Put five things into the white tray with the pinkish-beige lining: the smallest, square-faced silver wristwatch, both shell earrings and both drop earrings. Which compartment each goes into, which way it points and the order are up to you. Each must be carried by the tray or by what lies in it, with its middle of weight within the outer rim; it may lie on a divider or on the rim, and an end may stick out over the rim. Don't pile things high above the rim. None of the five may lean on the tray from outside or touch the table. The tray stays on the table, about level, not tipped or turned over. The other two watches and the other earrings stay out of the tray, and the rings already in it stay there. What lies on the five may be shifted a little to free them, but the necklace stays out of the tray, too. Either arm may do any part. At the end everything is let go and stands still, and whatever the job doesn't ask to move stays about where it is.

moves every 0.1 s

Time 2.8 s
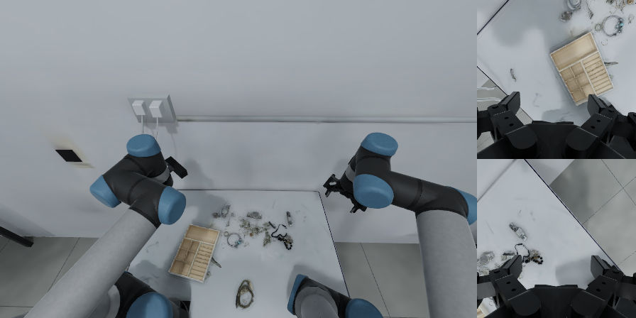C546 R589660344500600501572500430085 L433661345499600501573501431085

L515500502500500500460
L530499504500500500460
L556499508500498500460
L569500510500497500473
L579501511500495500488
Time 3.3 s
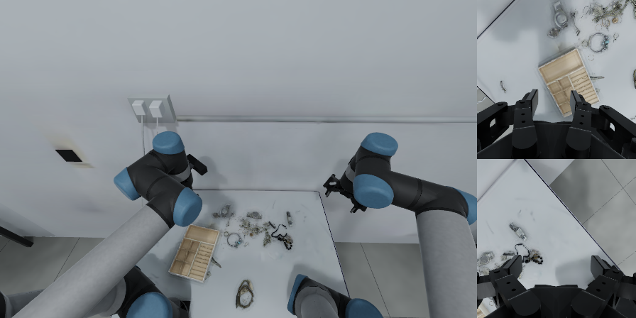C546 R589660344500600501572501430085 L453661348499600501574501433041

L578501510500495500500
L578501510500493500500
L579501510500492500500
L579501511500490500500
L579501510499490500500
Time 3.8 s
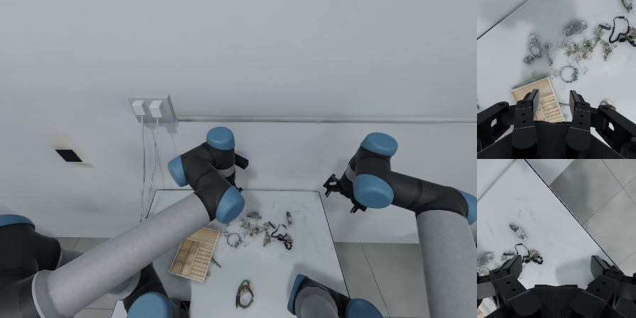C546 R589660344500600501572501430085 L488661353499600501582501443040

L578501510499489500500
L579501510499489500500
L579501510500488500500
L579501510500488500500
L578502510500488500500
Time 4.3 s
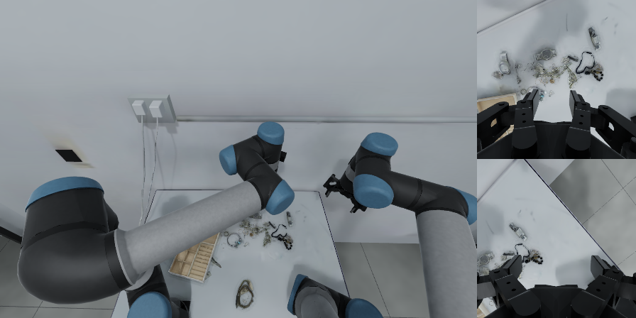C546 R589660344500600501572501430085 L524661357500600500591500459040

L579502510500488500500
L574503509500489501500
L571503509499489501500
L553522507499491501500
L540542505500491500500
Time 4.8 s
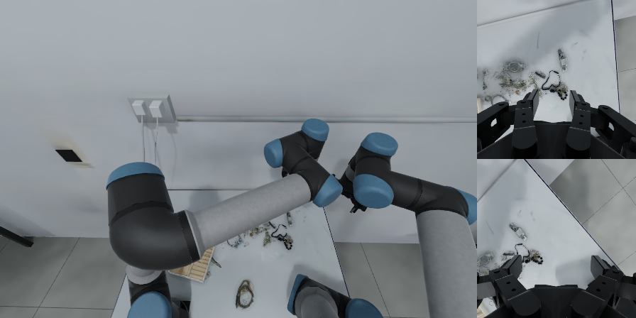C546 R589660344500600501572501430085 L555664362500600500597500474040

L522566501500492500500
L516574501500492500500
L508581500499493501500
L506582499499493501500
L503580499499495501500
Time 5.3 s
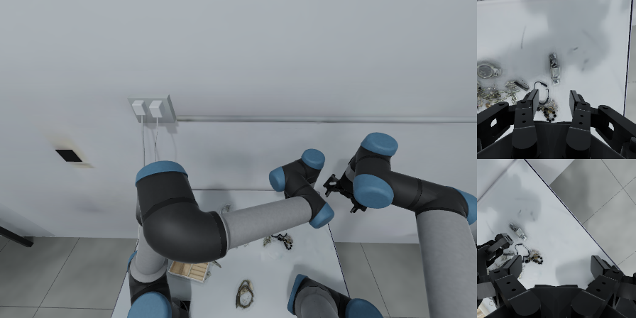C546 R589660344500600501572501430085 L561697363500600500599500486040

L502578498500496501500
L501566498
L499557498
L499540499
L498531498
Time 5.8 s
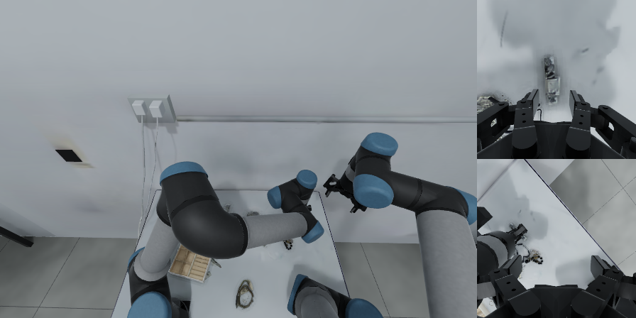C546 R589660344500600501572501430085 L562722363500600501599500488040

L498516498
L498509498
L498503499
L498503499
L498503498
L498503498
L499502499
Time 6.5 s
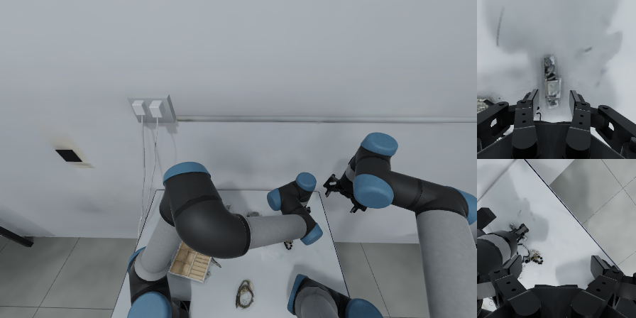C546 R589660344500600501572501430085 L561725362500600500599500488040

hold
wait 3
L499505502500498500500
L499510504500497500500
L499513504
L500513503
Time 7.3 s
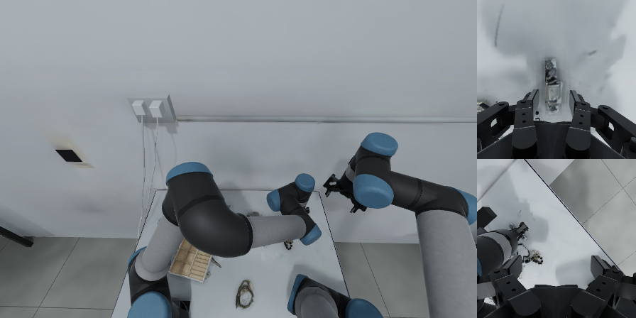C546 R589660344500600501572501430085 L561728363499600500600501491040

L500510501
L500508501
L499504501
L500502501
L500500501500500500460
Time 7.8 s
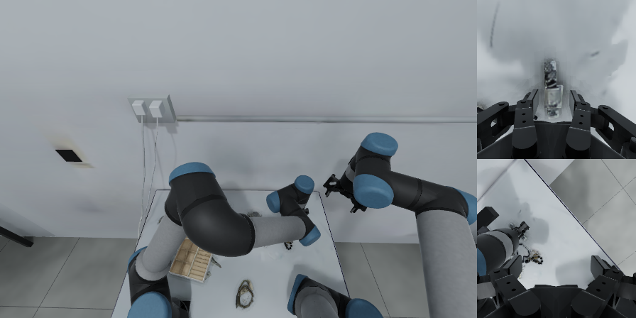C546 R589660344500600501572501430085 L561731363499600500600501491040

L500500500500500500460
L500499500500500499463
L500499500500499499477
L500497500500500500477
L500495500500500500477
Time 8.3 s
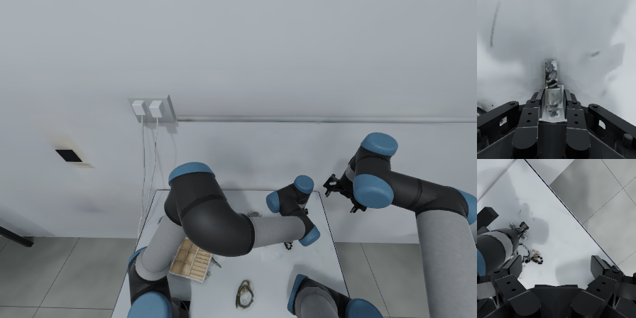C546 R589660344500600501572501430085 L561731363500600500600500491023

L500489500
L501484501
L501482501
L501483501
L501488501
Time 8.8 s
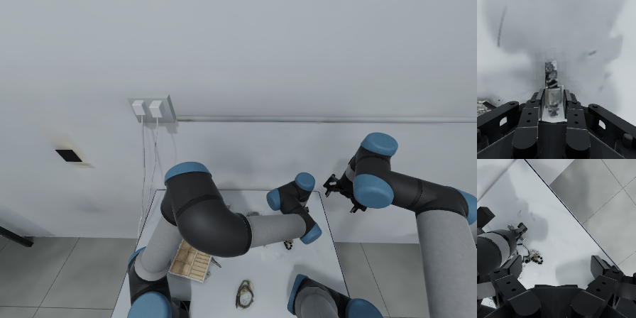C546 R589660344500600501572501430085 L561726363499600500600501491023

L501491501
L501495501
L501495501
L501496501
L501496501
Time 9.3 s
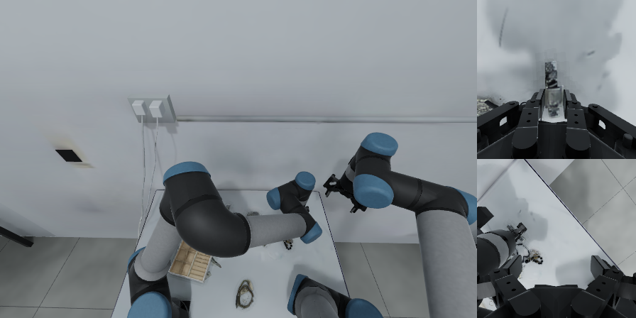C546 R589660344500600501572501430085 L561725363499600500600501491023

L501497500
L501498500
hold
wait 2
L489493496
L478487492
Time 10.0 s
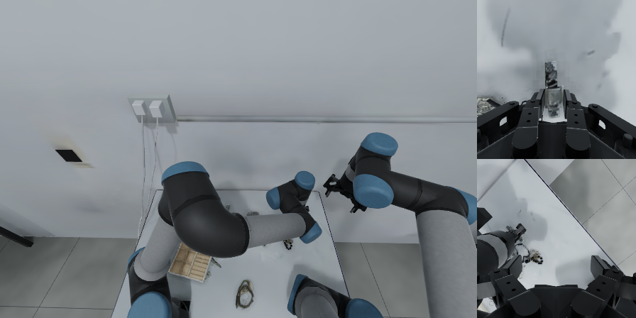C546 R589660344500600501572501430085 L561724363500600500600500491023

L454488484
L438495479
L426500475500502500490
L426500475500503500490
L426500475500505500490
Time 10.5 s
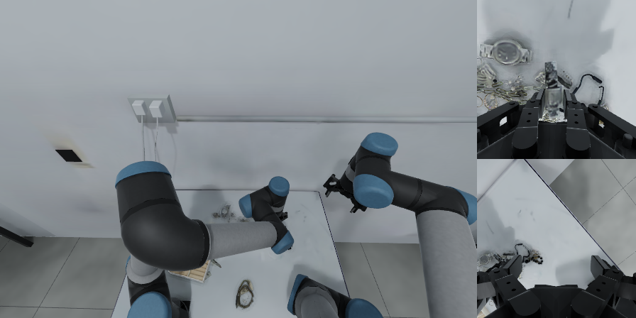C546 R589660344500600501572501430085 L531721353500600500599500489023

L425500475500505500490
L426501475500506500490
L426501475500506500490
L426501474500507500490
L425501474500507500490
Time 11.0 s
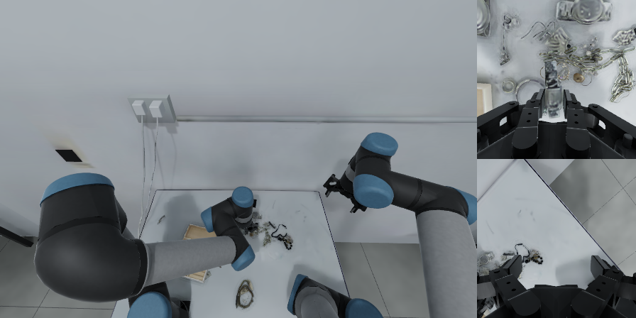C546 R589660344500600501572501430085 L497721342500600500598500479023

L426501474500507500490
L425501475500506500490
L427501475500506500490
L427501475500505500490
L432501476500505500490
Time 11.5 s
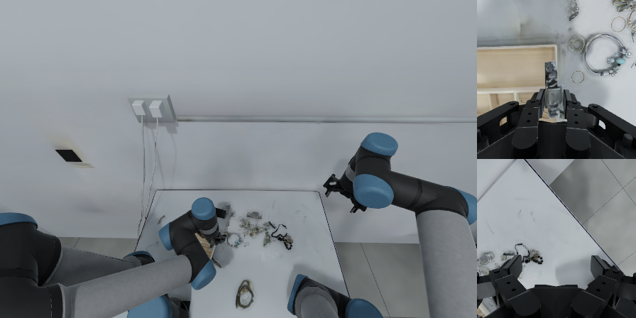C546 R589660344500600501572501430085 L464720331500600500595500470023

L435501477500504501490
L443502480499503501490
L448502481
L456503484499501500490
L460503485
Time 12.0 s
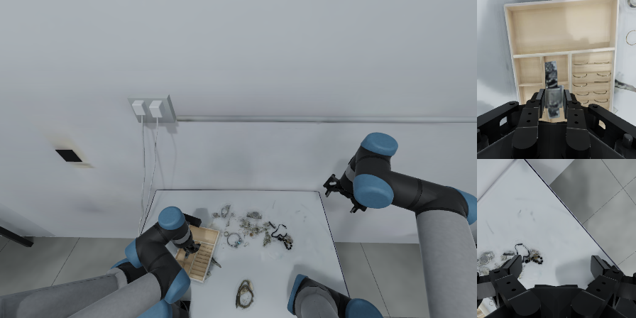C546 R589660344500600501572501430085 L441720323500600500594500466023

L469507489
L475510491
L485513494
L492512496
L498508498500500500514
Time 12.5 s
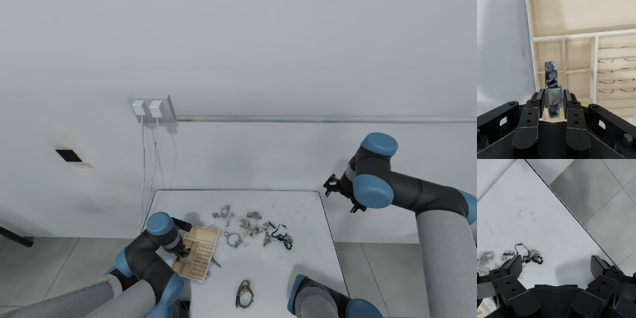C546 R589660344500600501572501430085 L433724320500600500594500466023

L499505499500500501511
L499502499500500501511
L499502499
L498502499
L499502499
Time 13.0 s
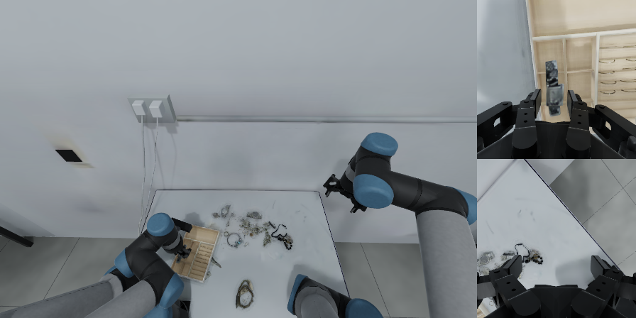C546 R589660344500600501572501430085 L433725320500600500594500466034

L499502499
hold
hold
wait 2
L501490501
L503480501
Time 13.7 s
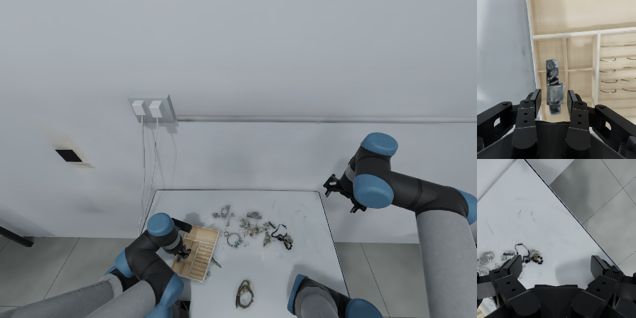C546 R589660344500600501572501430085 L432723320499600500594501466034

L521481511500500499477
L539490519500499499477
L558497528500496500480
L565498531500493500495
L569499534500491500500
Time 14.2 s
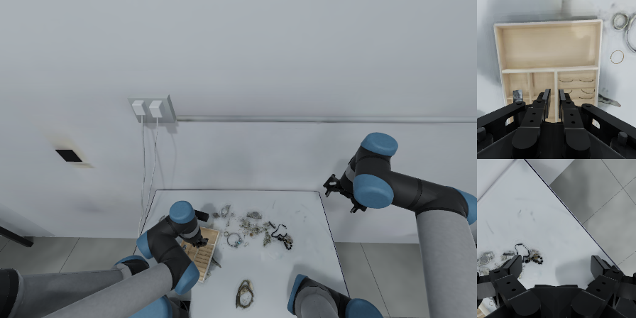C546 R589660344500600501572501430085 L450720328499600500595500470011

L569500534500490500500
L570499533500488500500
L570499533500488500500
L570499534500488499500
L569499534500489500500
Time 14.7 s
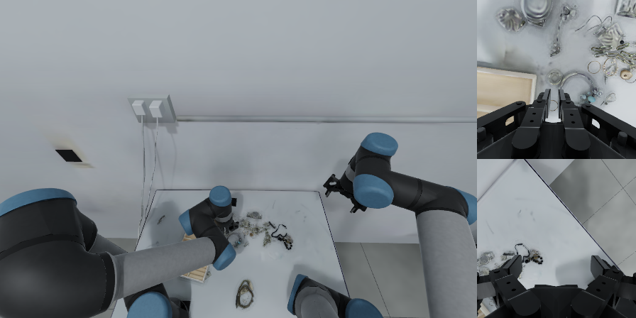C546 R589660344500600501572500430085 L484720344500600500599500489011

L566500532501491500500
L564500530501493500500
L551508524500496499500
L541514519500497499500
L522519510
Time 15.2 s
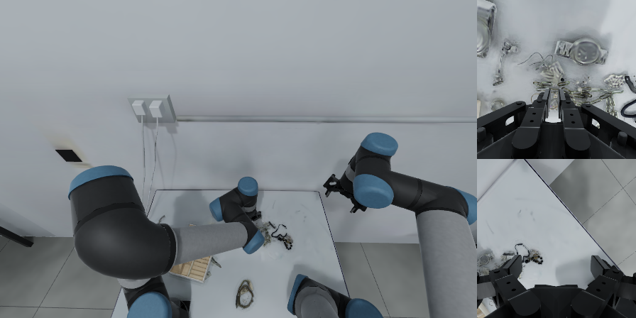C546 R589660344500600501572500430085 L507723356500600500600500498011

L513518505
L504511501
L502504501
L501500500
hold
L501503509500501500500
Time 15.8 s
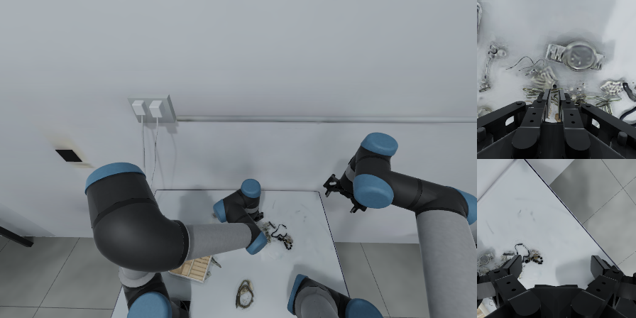C546 R589660344500600501572500430085 L509727357500600500600500498011

L501507518500503500500
L501511519
L501511512
L501509505
L501506503
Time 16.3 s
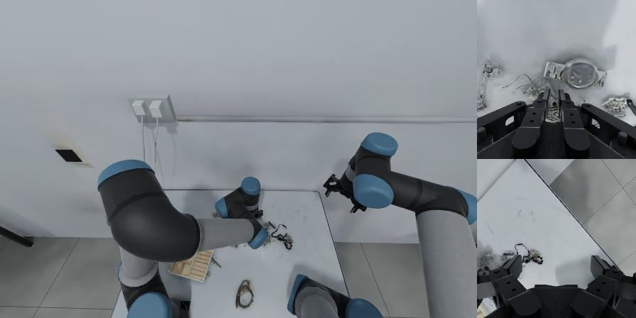C546 R589660344500600501572500430085 L509731362500600500600500495011

L501503501
hold
L500500501500500500489
L500500501500500500489
L500500501500500500491
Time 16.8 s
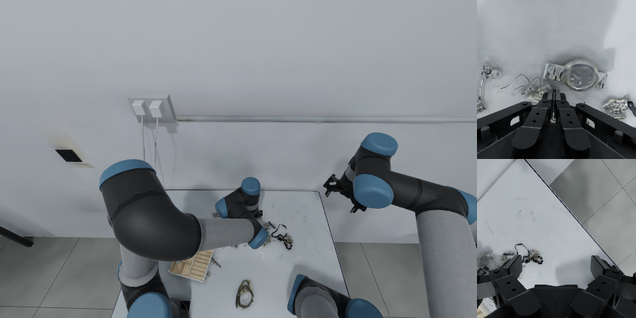C546 R589660344500600501572500430085 L509731362500600500600500495001

L501500500
L502498500504500500500
L503497501508500500500
L504495500517500499499
L504493499523500499499
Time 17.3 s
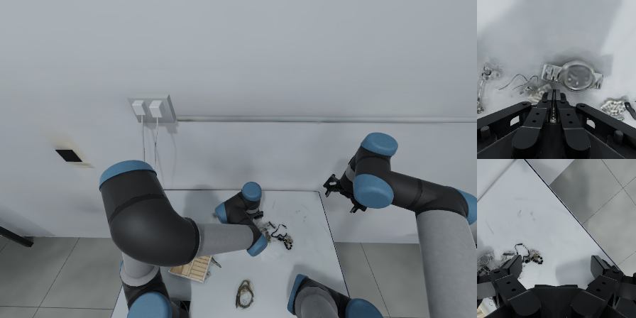C546 R589660344500600501572500430085 L510731362500599513600500496001

L504492499526500499499
L503491500526500499499
L502492502518500499499
L501491503511500499499
L500490505503500499499
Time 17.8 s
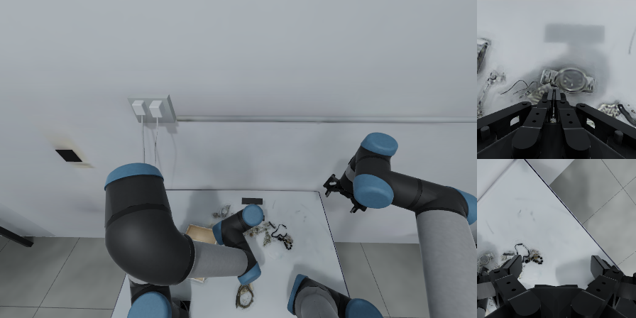C546 R589660344500600501572500430085 L511727363501591541600501496001

L500488503
L500491502
L501495501
hold
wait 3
L491492498
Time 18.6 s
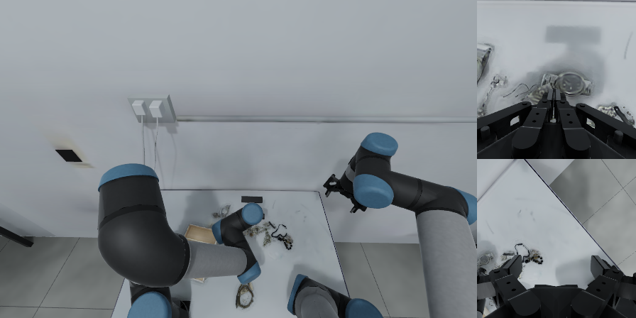C546 R589660344500600501572500430085 L510725364502591542600500496001

L481486495
L457487489496502500499
L441495485493503501499
L427500482487506501499
L427501482484507502499
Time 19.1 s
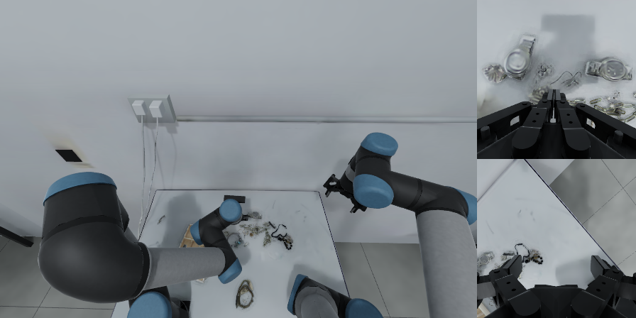C546 R589660344500600501572500430085 L488722359503595532600500491001

L428500482481509502499
L430501482481509503499
L436500483483508503499
L440501484485507503499
L448500487489505502499
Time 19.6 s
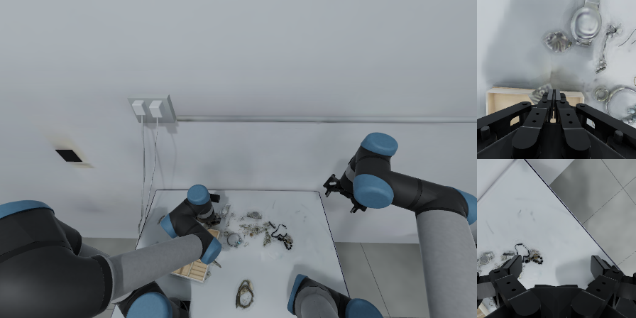C546 R589660344500600501572500430085 L459722351501600506598501478001

L452501488492504501499
L461505491496502501499
L467511491
L481517495
L491520497
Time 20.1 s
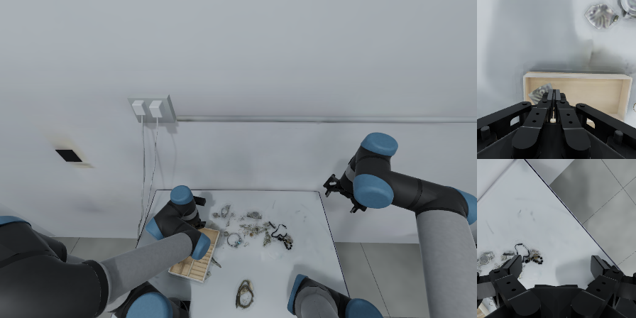C546 R589660344500600501572500430085 L444726348500600501597500476001

L499518499
L499515499
L499508499499500500514
L499505499499500500510
L499501498499500500509
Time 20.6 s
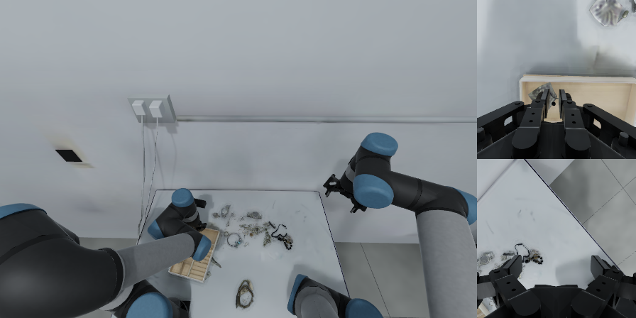C546 R589660344500600501572500430085 L444730348500600500597500476013

hold
hold
hold
hold
L501488499
L503476499
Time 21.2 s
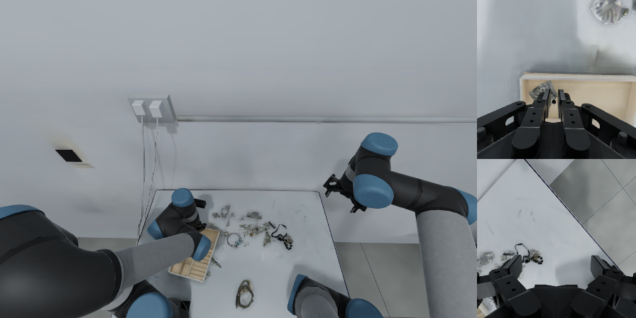C546 R589660344500600501572500430085 L444728348500600499597500476011

L522474493501502500500
L541482487501504500500
L562492480500509500500
L569496478500512500500
L574499476500516500500
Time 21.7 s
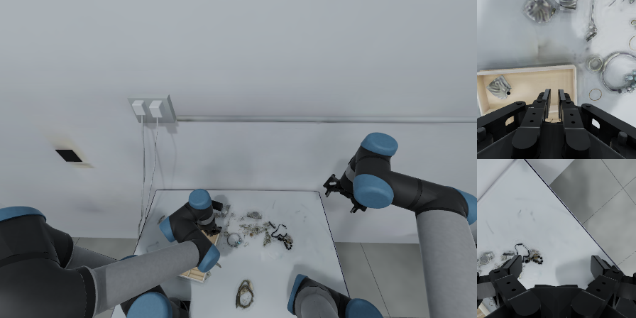C546 R589660344500600501572500430085 L466722340500600500594500465011

L574499476500517500500
L571499477500516500500
L568499478500513500500
L557504481500509500500
L548509485500505500500
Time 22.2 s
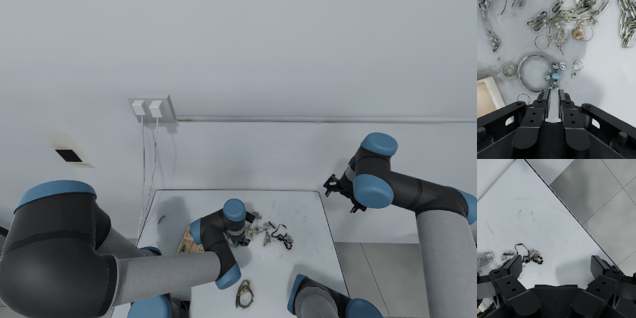C546 R589660344500600501572500430085 L495723330499600500584500446011

L529514491
L517515496
L505510499
L502505500
hold
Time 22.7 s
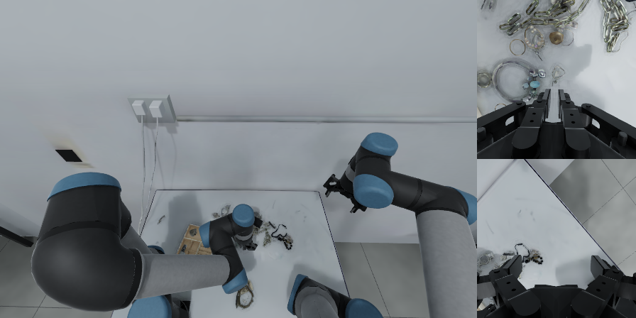C546 R589660344500600501572500430085 L501727329500600500584500446011

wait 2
L501505501
L502510502
L502512503500501500500
L501511503
L500508503
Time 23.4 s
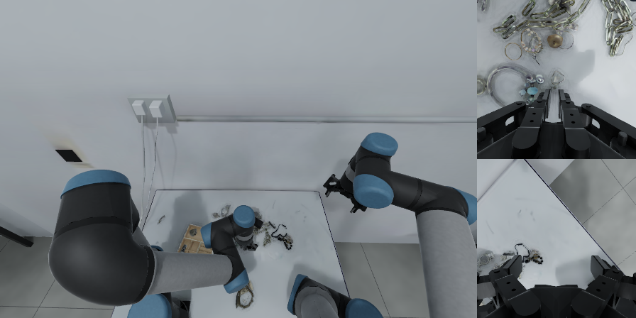C546 R589660344500600501572500430085 L502731330500600500583500445011

L500506502
L500503502
hold
L501500501500500500489
L501499501500500500489
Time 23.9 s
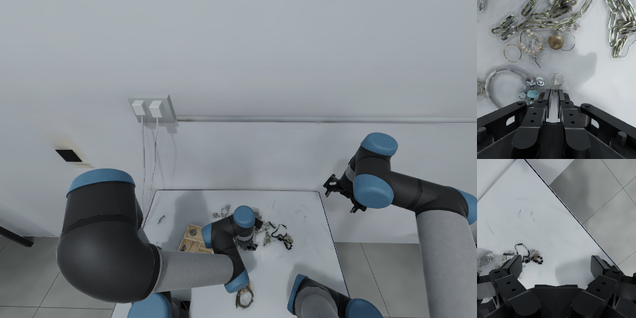C546 R589660344500600501572500430085 L502732330500600500583500445008

L501499501500500500490
L500500500500500500494
L500498500500500500494
L500496500500500500494
L500492500
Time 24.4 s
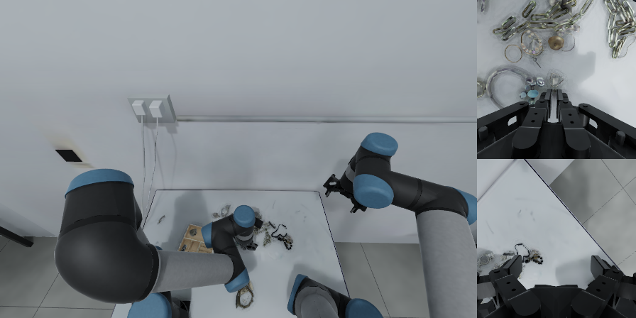C546 R589660344500600501572500430085 L502732330499600500583500445006

L500489500
L501488500
L501488500
L501492500
L501496500
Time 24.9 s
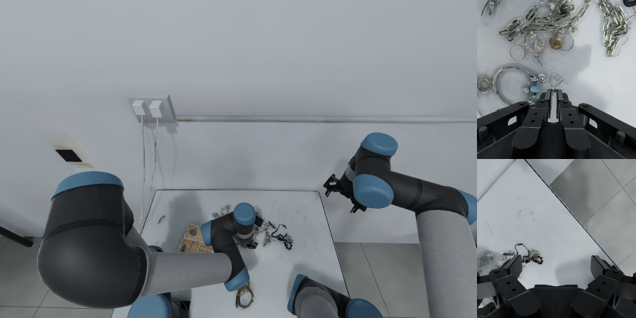C546 R589660344500600501572500430085 L502728330499600500583500445006

L501499500
hold
L493490502
L485481504500501500494
L463482510500504500494
L446491514500507500494
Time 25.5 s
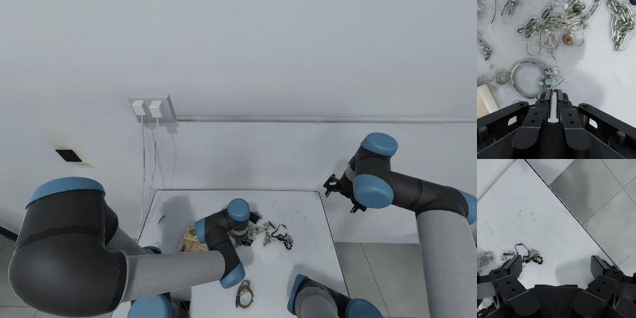C546 R589660344500600501572500430085 L497723332499600500583500444006

L436498516500510499494
L439499515500510500494
L446500513500509500494
L451501512500507500494
L459506509500505500494
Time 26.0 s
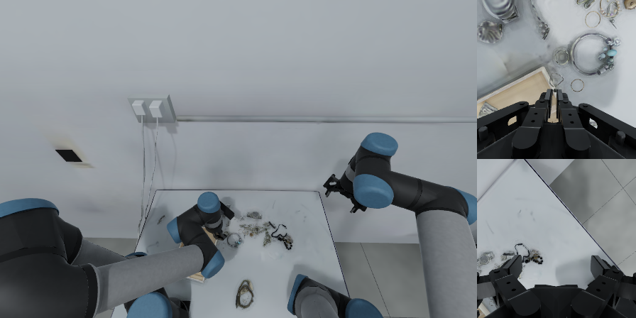C546 R589660344500600501572500430085 L471723338500600500574500432006

L465510508500503500494
L479516504
L490520502
L498518500
L499515500
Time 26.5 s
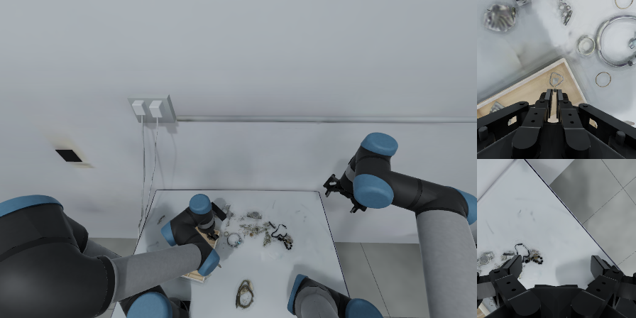C546 R589660344500600501572500430085 L462729341500600500572500431006

L499507499500500500514
L499504499500500500505
L499501499500500500505
L499501499500500500494
hold
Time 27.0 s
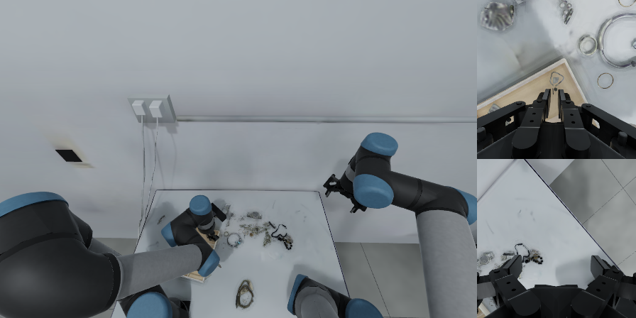C546 R589660344500600501572500430085 L462731341500600500572500431011

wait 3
L501488500
L501476500
L519472500500496500500
L535479500500491500500
L558489500500480500500
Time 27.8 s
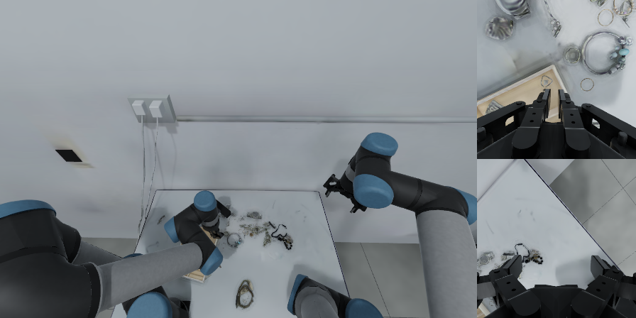C546 R589660344500600501572500430085 L469723340500600500577500436011

L566495501500473500500
L569500500500470500500
L565500500500472500500
L553505500500480500500
L544510501500487500500
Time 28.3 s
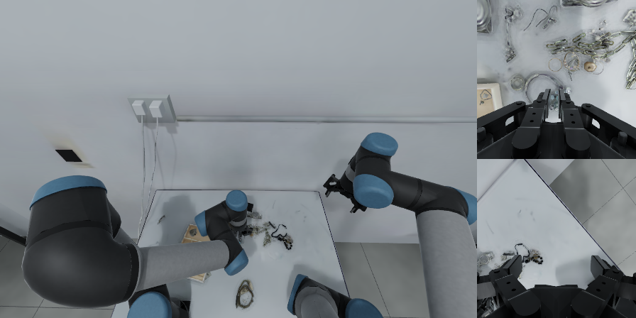C546 R589660344500600501572500430085 L497723340500600500596500471011

L525515500500495500500
L515515500
L505509500
L502504500
hold
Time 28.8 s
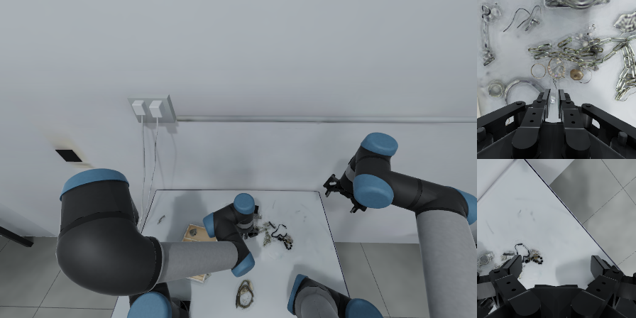C546 R589660344500600501572500430085 L502728340500600500597500474011

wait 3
L502503504500502500500
L503507507500504500500
L503511507500503500500
L501511504
L500509502
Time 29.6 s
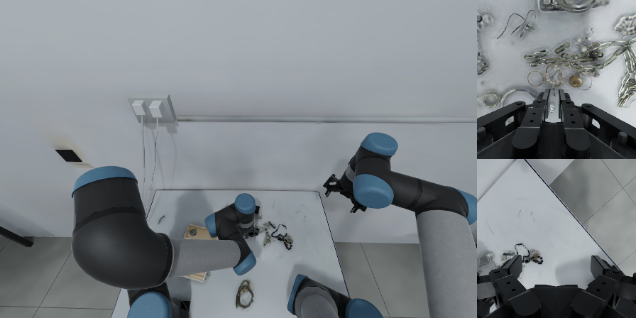C546 R589660344500600501572500430085 L503731342500600500596500471011

L499507501
L499504500
L499502500
L499501500500500500488
L499501500500500500488
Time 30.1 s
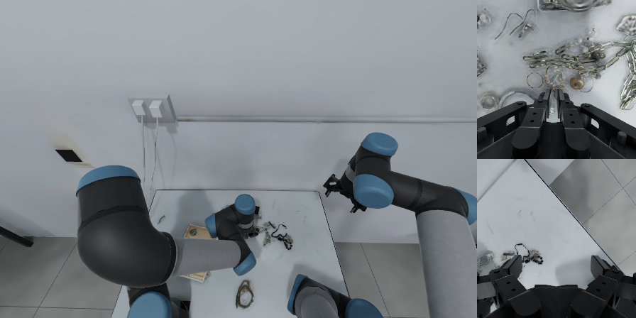C546 R589660344500600501572500430085 L503732342500600500596500471007

L499501500500500500491
L500500500
L500499498498500501500
L501499496496500502500
L502496494489500504496
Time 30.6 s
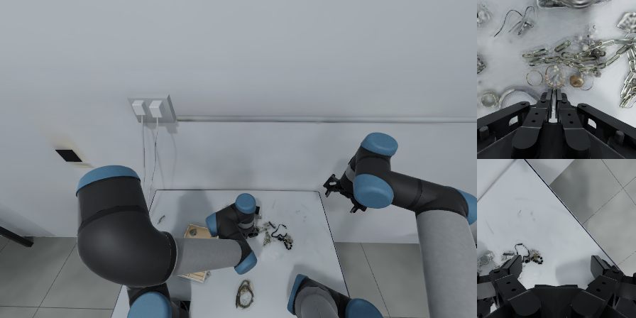C546 R589660344500600501572500430085 L503732341498600496596501471004

L504493493483500505496
L504489492476500507496
L505487491474500507496
L505485493477500506496
L504485495482500505496
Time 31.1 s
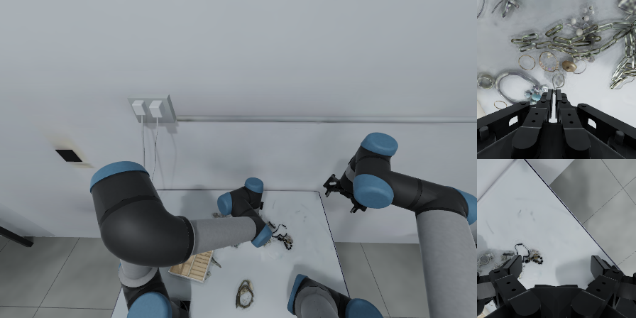C546 R589660344500600501572500430085 L504727338489593465596500471004

L502491498491500503496
L501496500497500501496
hold
hold
hold
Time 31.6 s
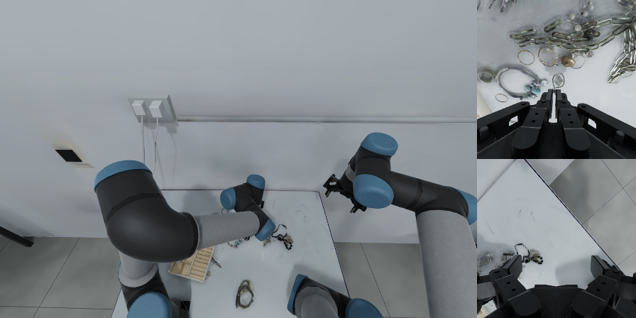C546 R589660344500600501572500430085 L505725337487590458596500471004

hold
L488494501
L475489502501501500496
L449490504509506497496
L433496505517512494496
L425500506523516490496
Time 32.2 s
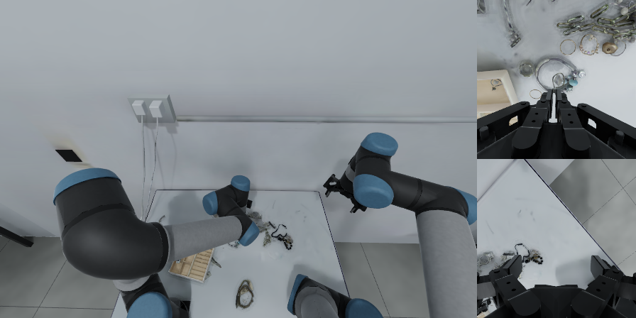C546 R589660344500600501572500430085 L490723338487594468593500465004

L430500507523517489496
L439499506520514490496
L444499505516512491496
L454503504510508494496
L458507503506505496496
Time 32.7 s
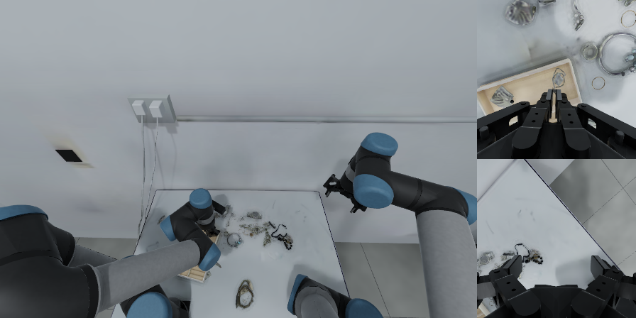C546 R589660344500600501572500430085 L460723341499600498583500445004

L475515502503502499496
L486520501
L498520500
L499515500
L500508499500500500514
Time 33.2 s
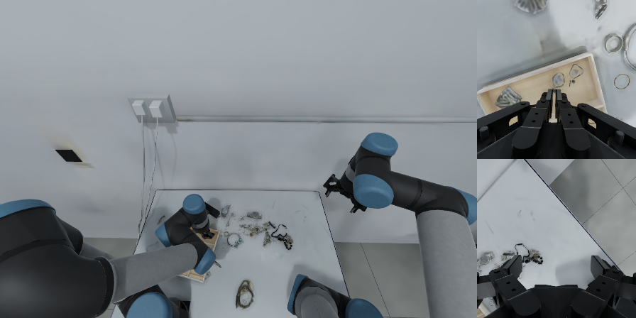C546 R589660344500600501572500430085 L456730342499600500583501444004

L499504499500500500507
L499501499500500500507
hold
hold
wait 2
L500488501
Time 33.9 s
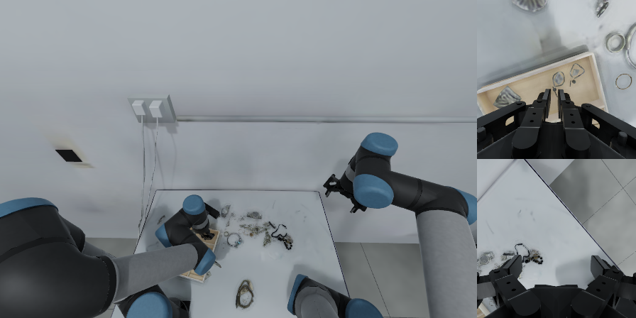C546 R589660344500600501572500430085 L455731341499600500583501444011

L500476502
L504472520500503500500
L508479536500506500500
L512489554500512500500
L512496558500515500500
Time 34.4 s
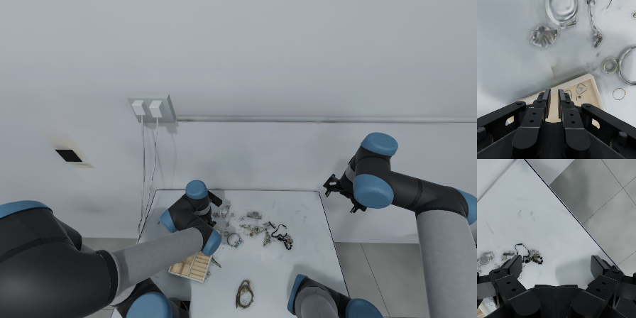C546 R589660344500600501572500430085 L458722352499600500579501439011

L511504553500514500500
L509509544500509500500
L506513526500504500500
L503514515
L501509505
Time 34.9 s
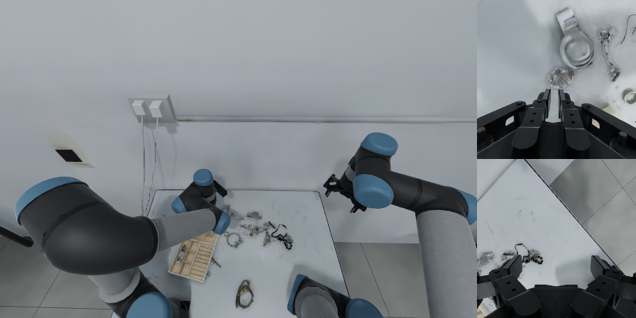C546 R589660344500600501572500430085 L461726369499600500570501428011

L500504503
hold
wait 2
L507504507
L514507514500501500500
L515510514
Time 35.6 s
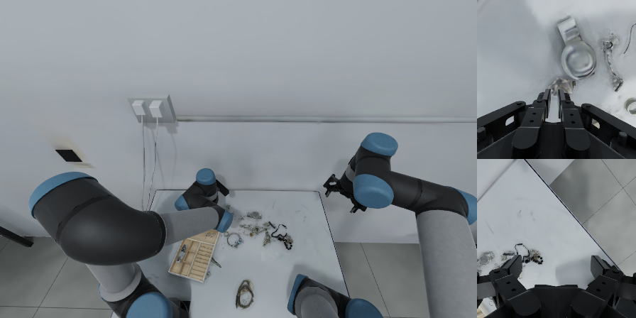C546 R589660344500600501572500430085 L464729372499600500569501428011

L510510509
L504508503
L502506502
L501502501
hold
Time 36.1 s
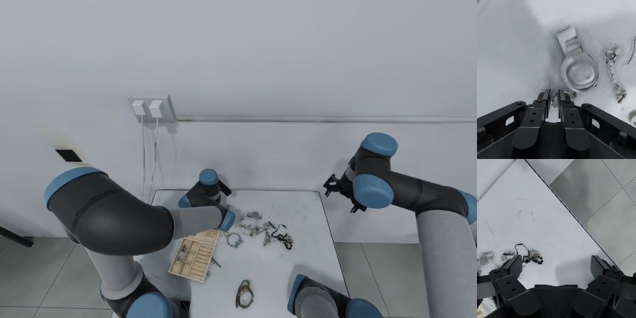C546 R589660344500600501572500430085 L466731374499600500569501428011

L501500500500501500489
L501500500500501500489
L501500500500500500491
hold
L500498500
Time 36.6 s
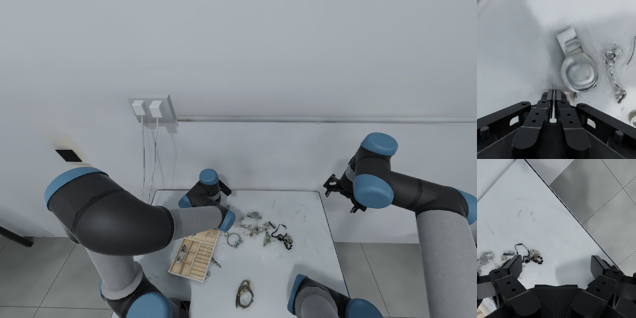C546 R589660344500600501572500430085 L466731374499600500569501428003

L500496500
L500492500
L500489500
L500487500
L500488500
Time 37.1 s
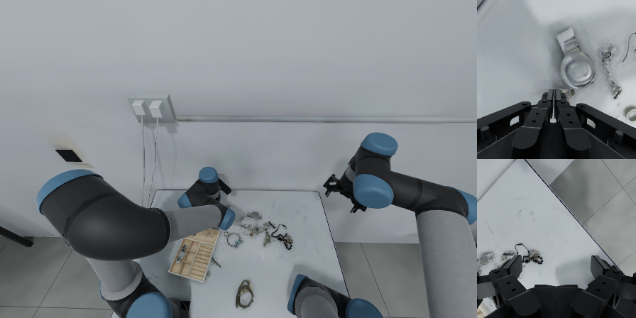C546 R589660344500600501572500430085 L466728374499600500569501428002

L501492501
L501496501
L501498501
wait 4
L496490492500502500498
L493482485500504500498
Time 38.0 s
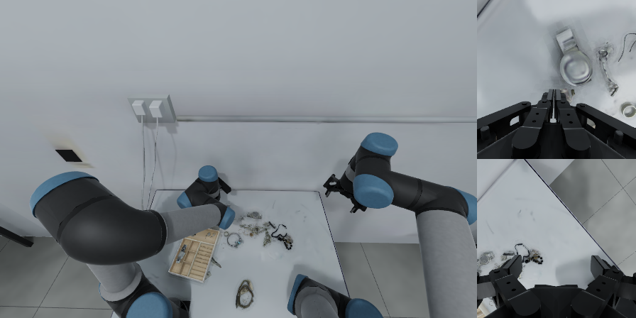C546 R589660344500600501572500430085 L465725372499600500568501427002

L484483466500516500498
L478492454500526500498
L475499448500532500498
L477500453500531500498
L481504460500523500498
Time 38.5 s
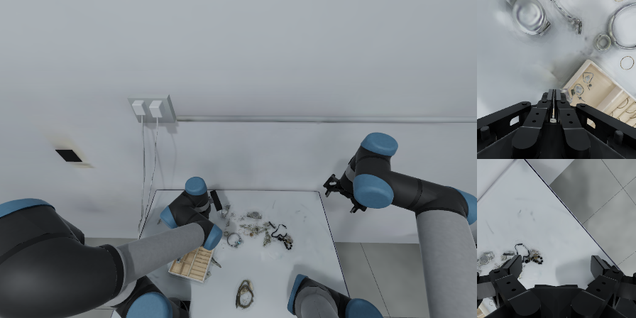C546 R589660344500600501572500430085 L456722353500600501535501406002

L483507465500516500498
L489514477500506500498
L493518487
L498518496
L499515498
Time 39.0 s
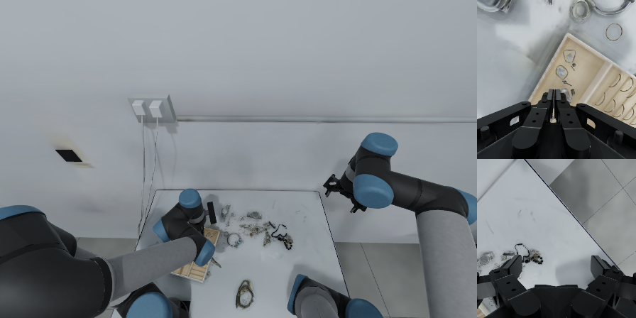C546 R589660344500600501572500430085 L452727346500600501526501404002

L500509499499500500514
L499505498499500500510
L499502499499500500509
hold
hold
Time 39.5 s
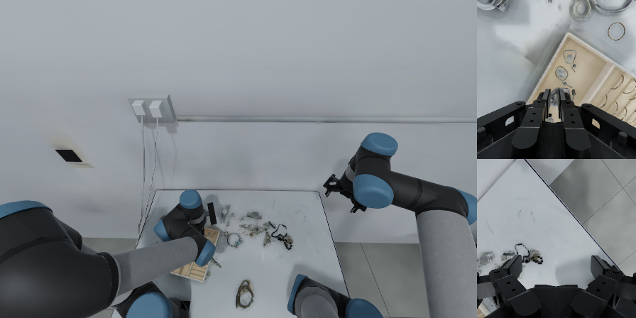C546 R589660344500600501572500430085 L452729346500600500526500403011

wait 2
L499489499
L500478499
L500463500501500500539
L501456501501500500539
L500457501501500500536
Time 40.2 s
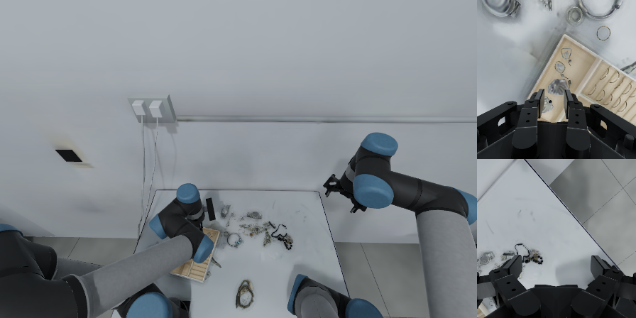C546 R589660344500600501572500430085 L452716345499600500526500403032

L501462501500500500524
L500474501500500500511
L501479501
L500490500
L501495500
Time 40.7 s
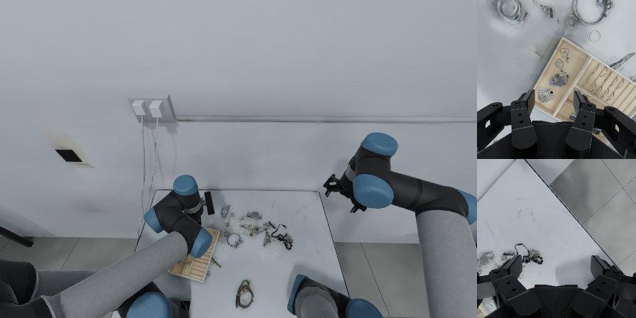C546 R589660344500600501572500430085 L452707345499600500526500403050

hold
hold
hold
hold
hold
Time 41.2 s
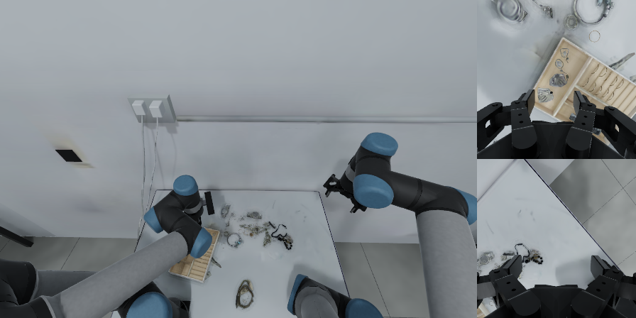C546 R589660344500600501572500430085 L452707345499600500526500403050

hold
hold
hold
hold
hold
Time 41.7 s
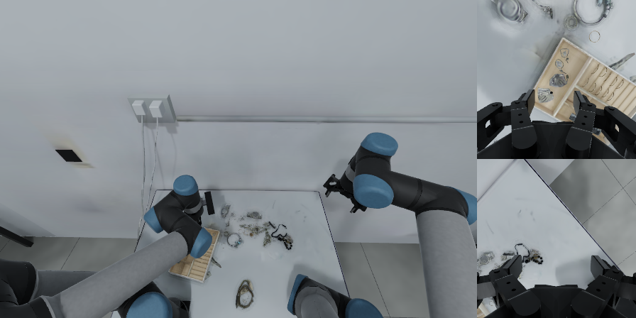C546 R589660344500600501572500430085 L452707345499600500526500403050

hold
hold
hold
hold
hold
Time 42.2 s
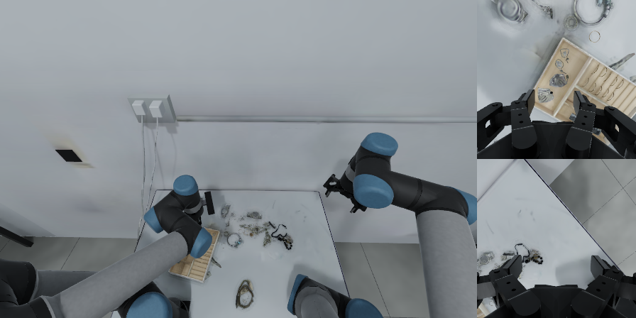C546 R589660344500600501572500430085 L452707345499600500526500403050

done
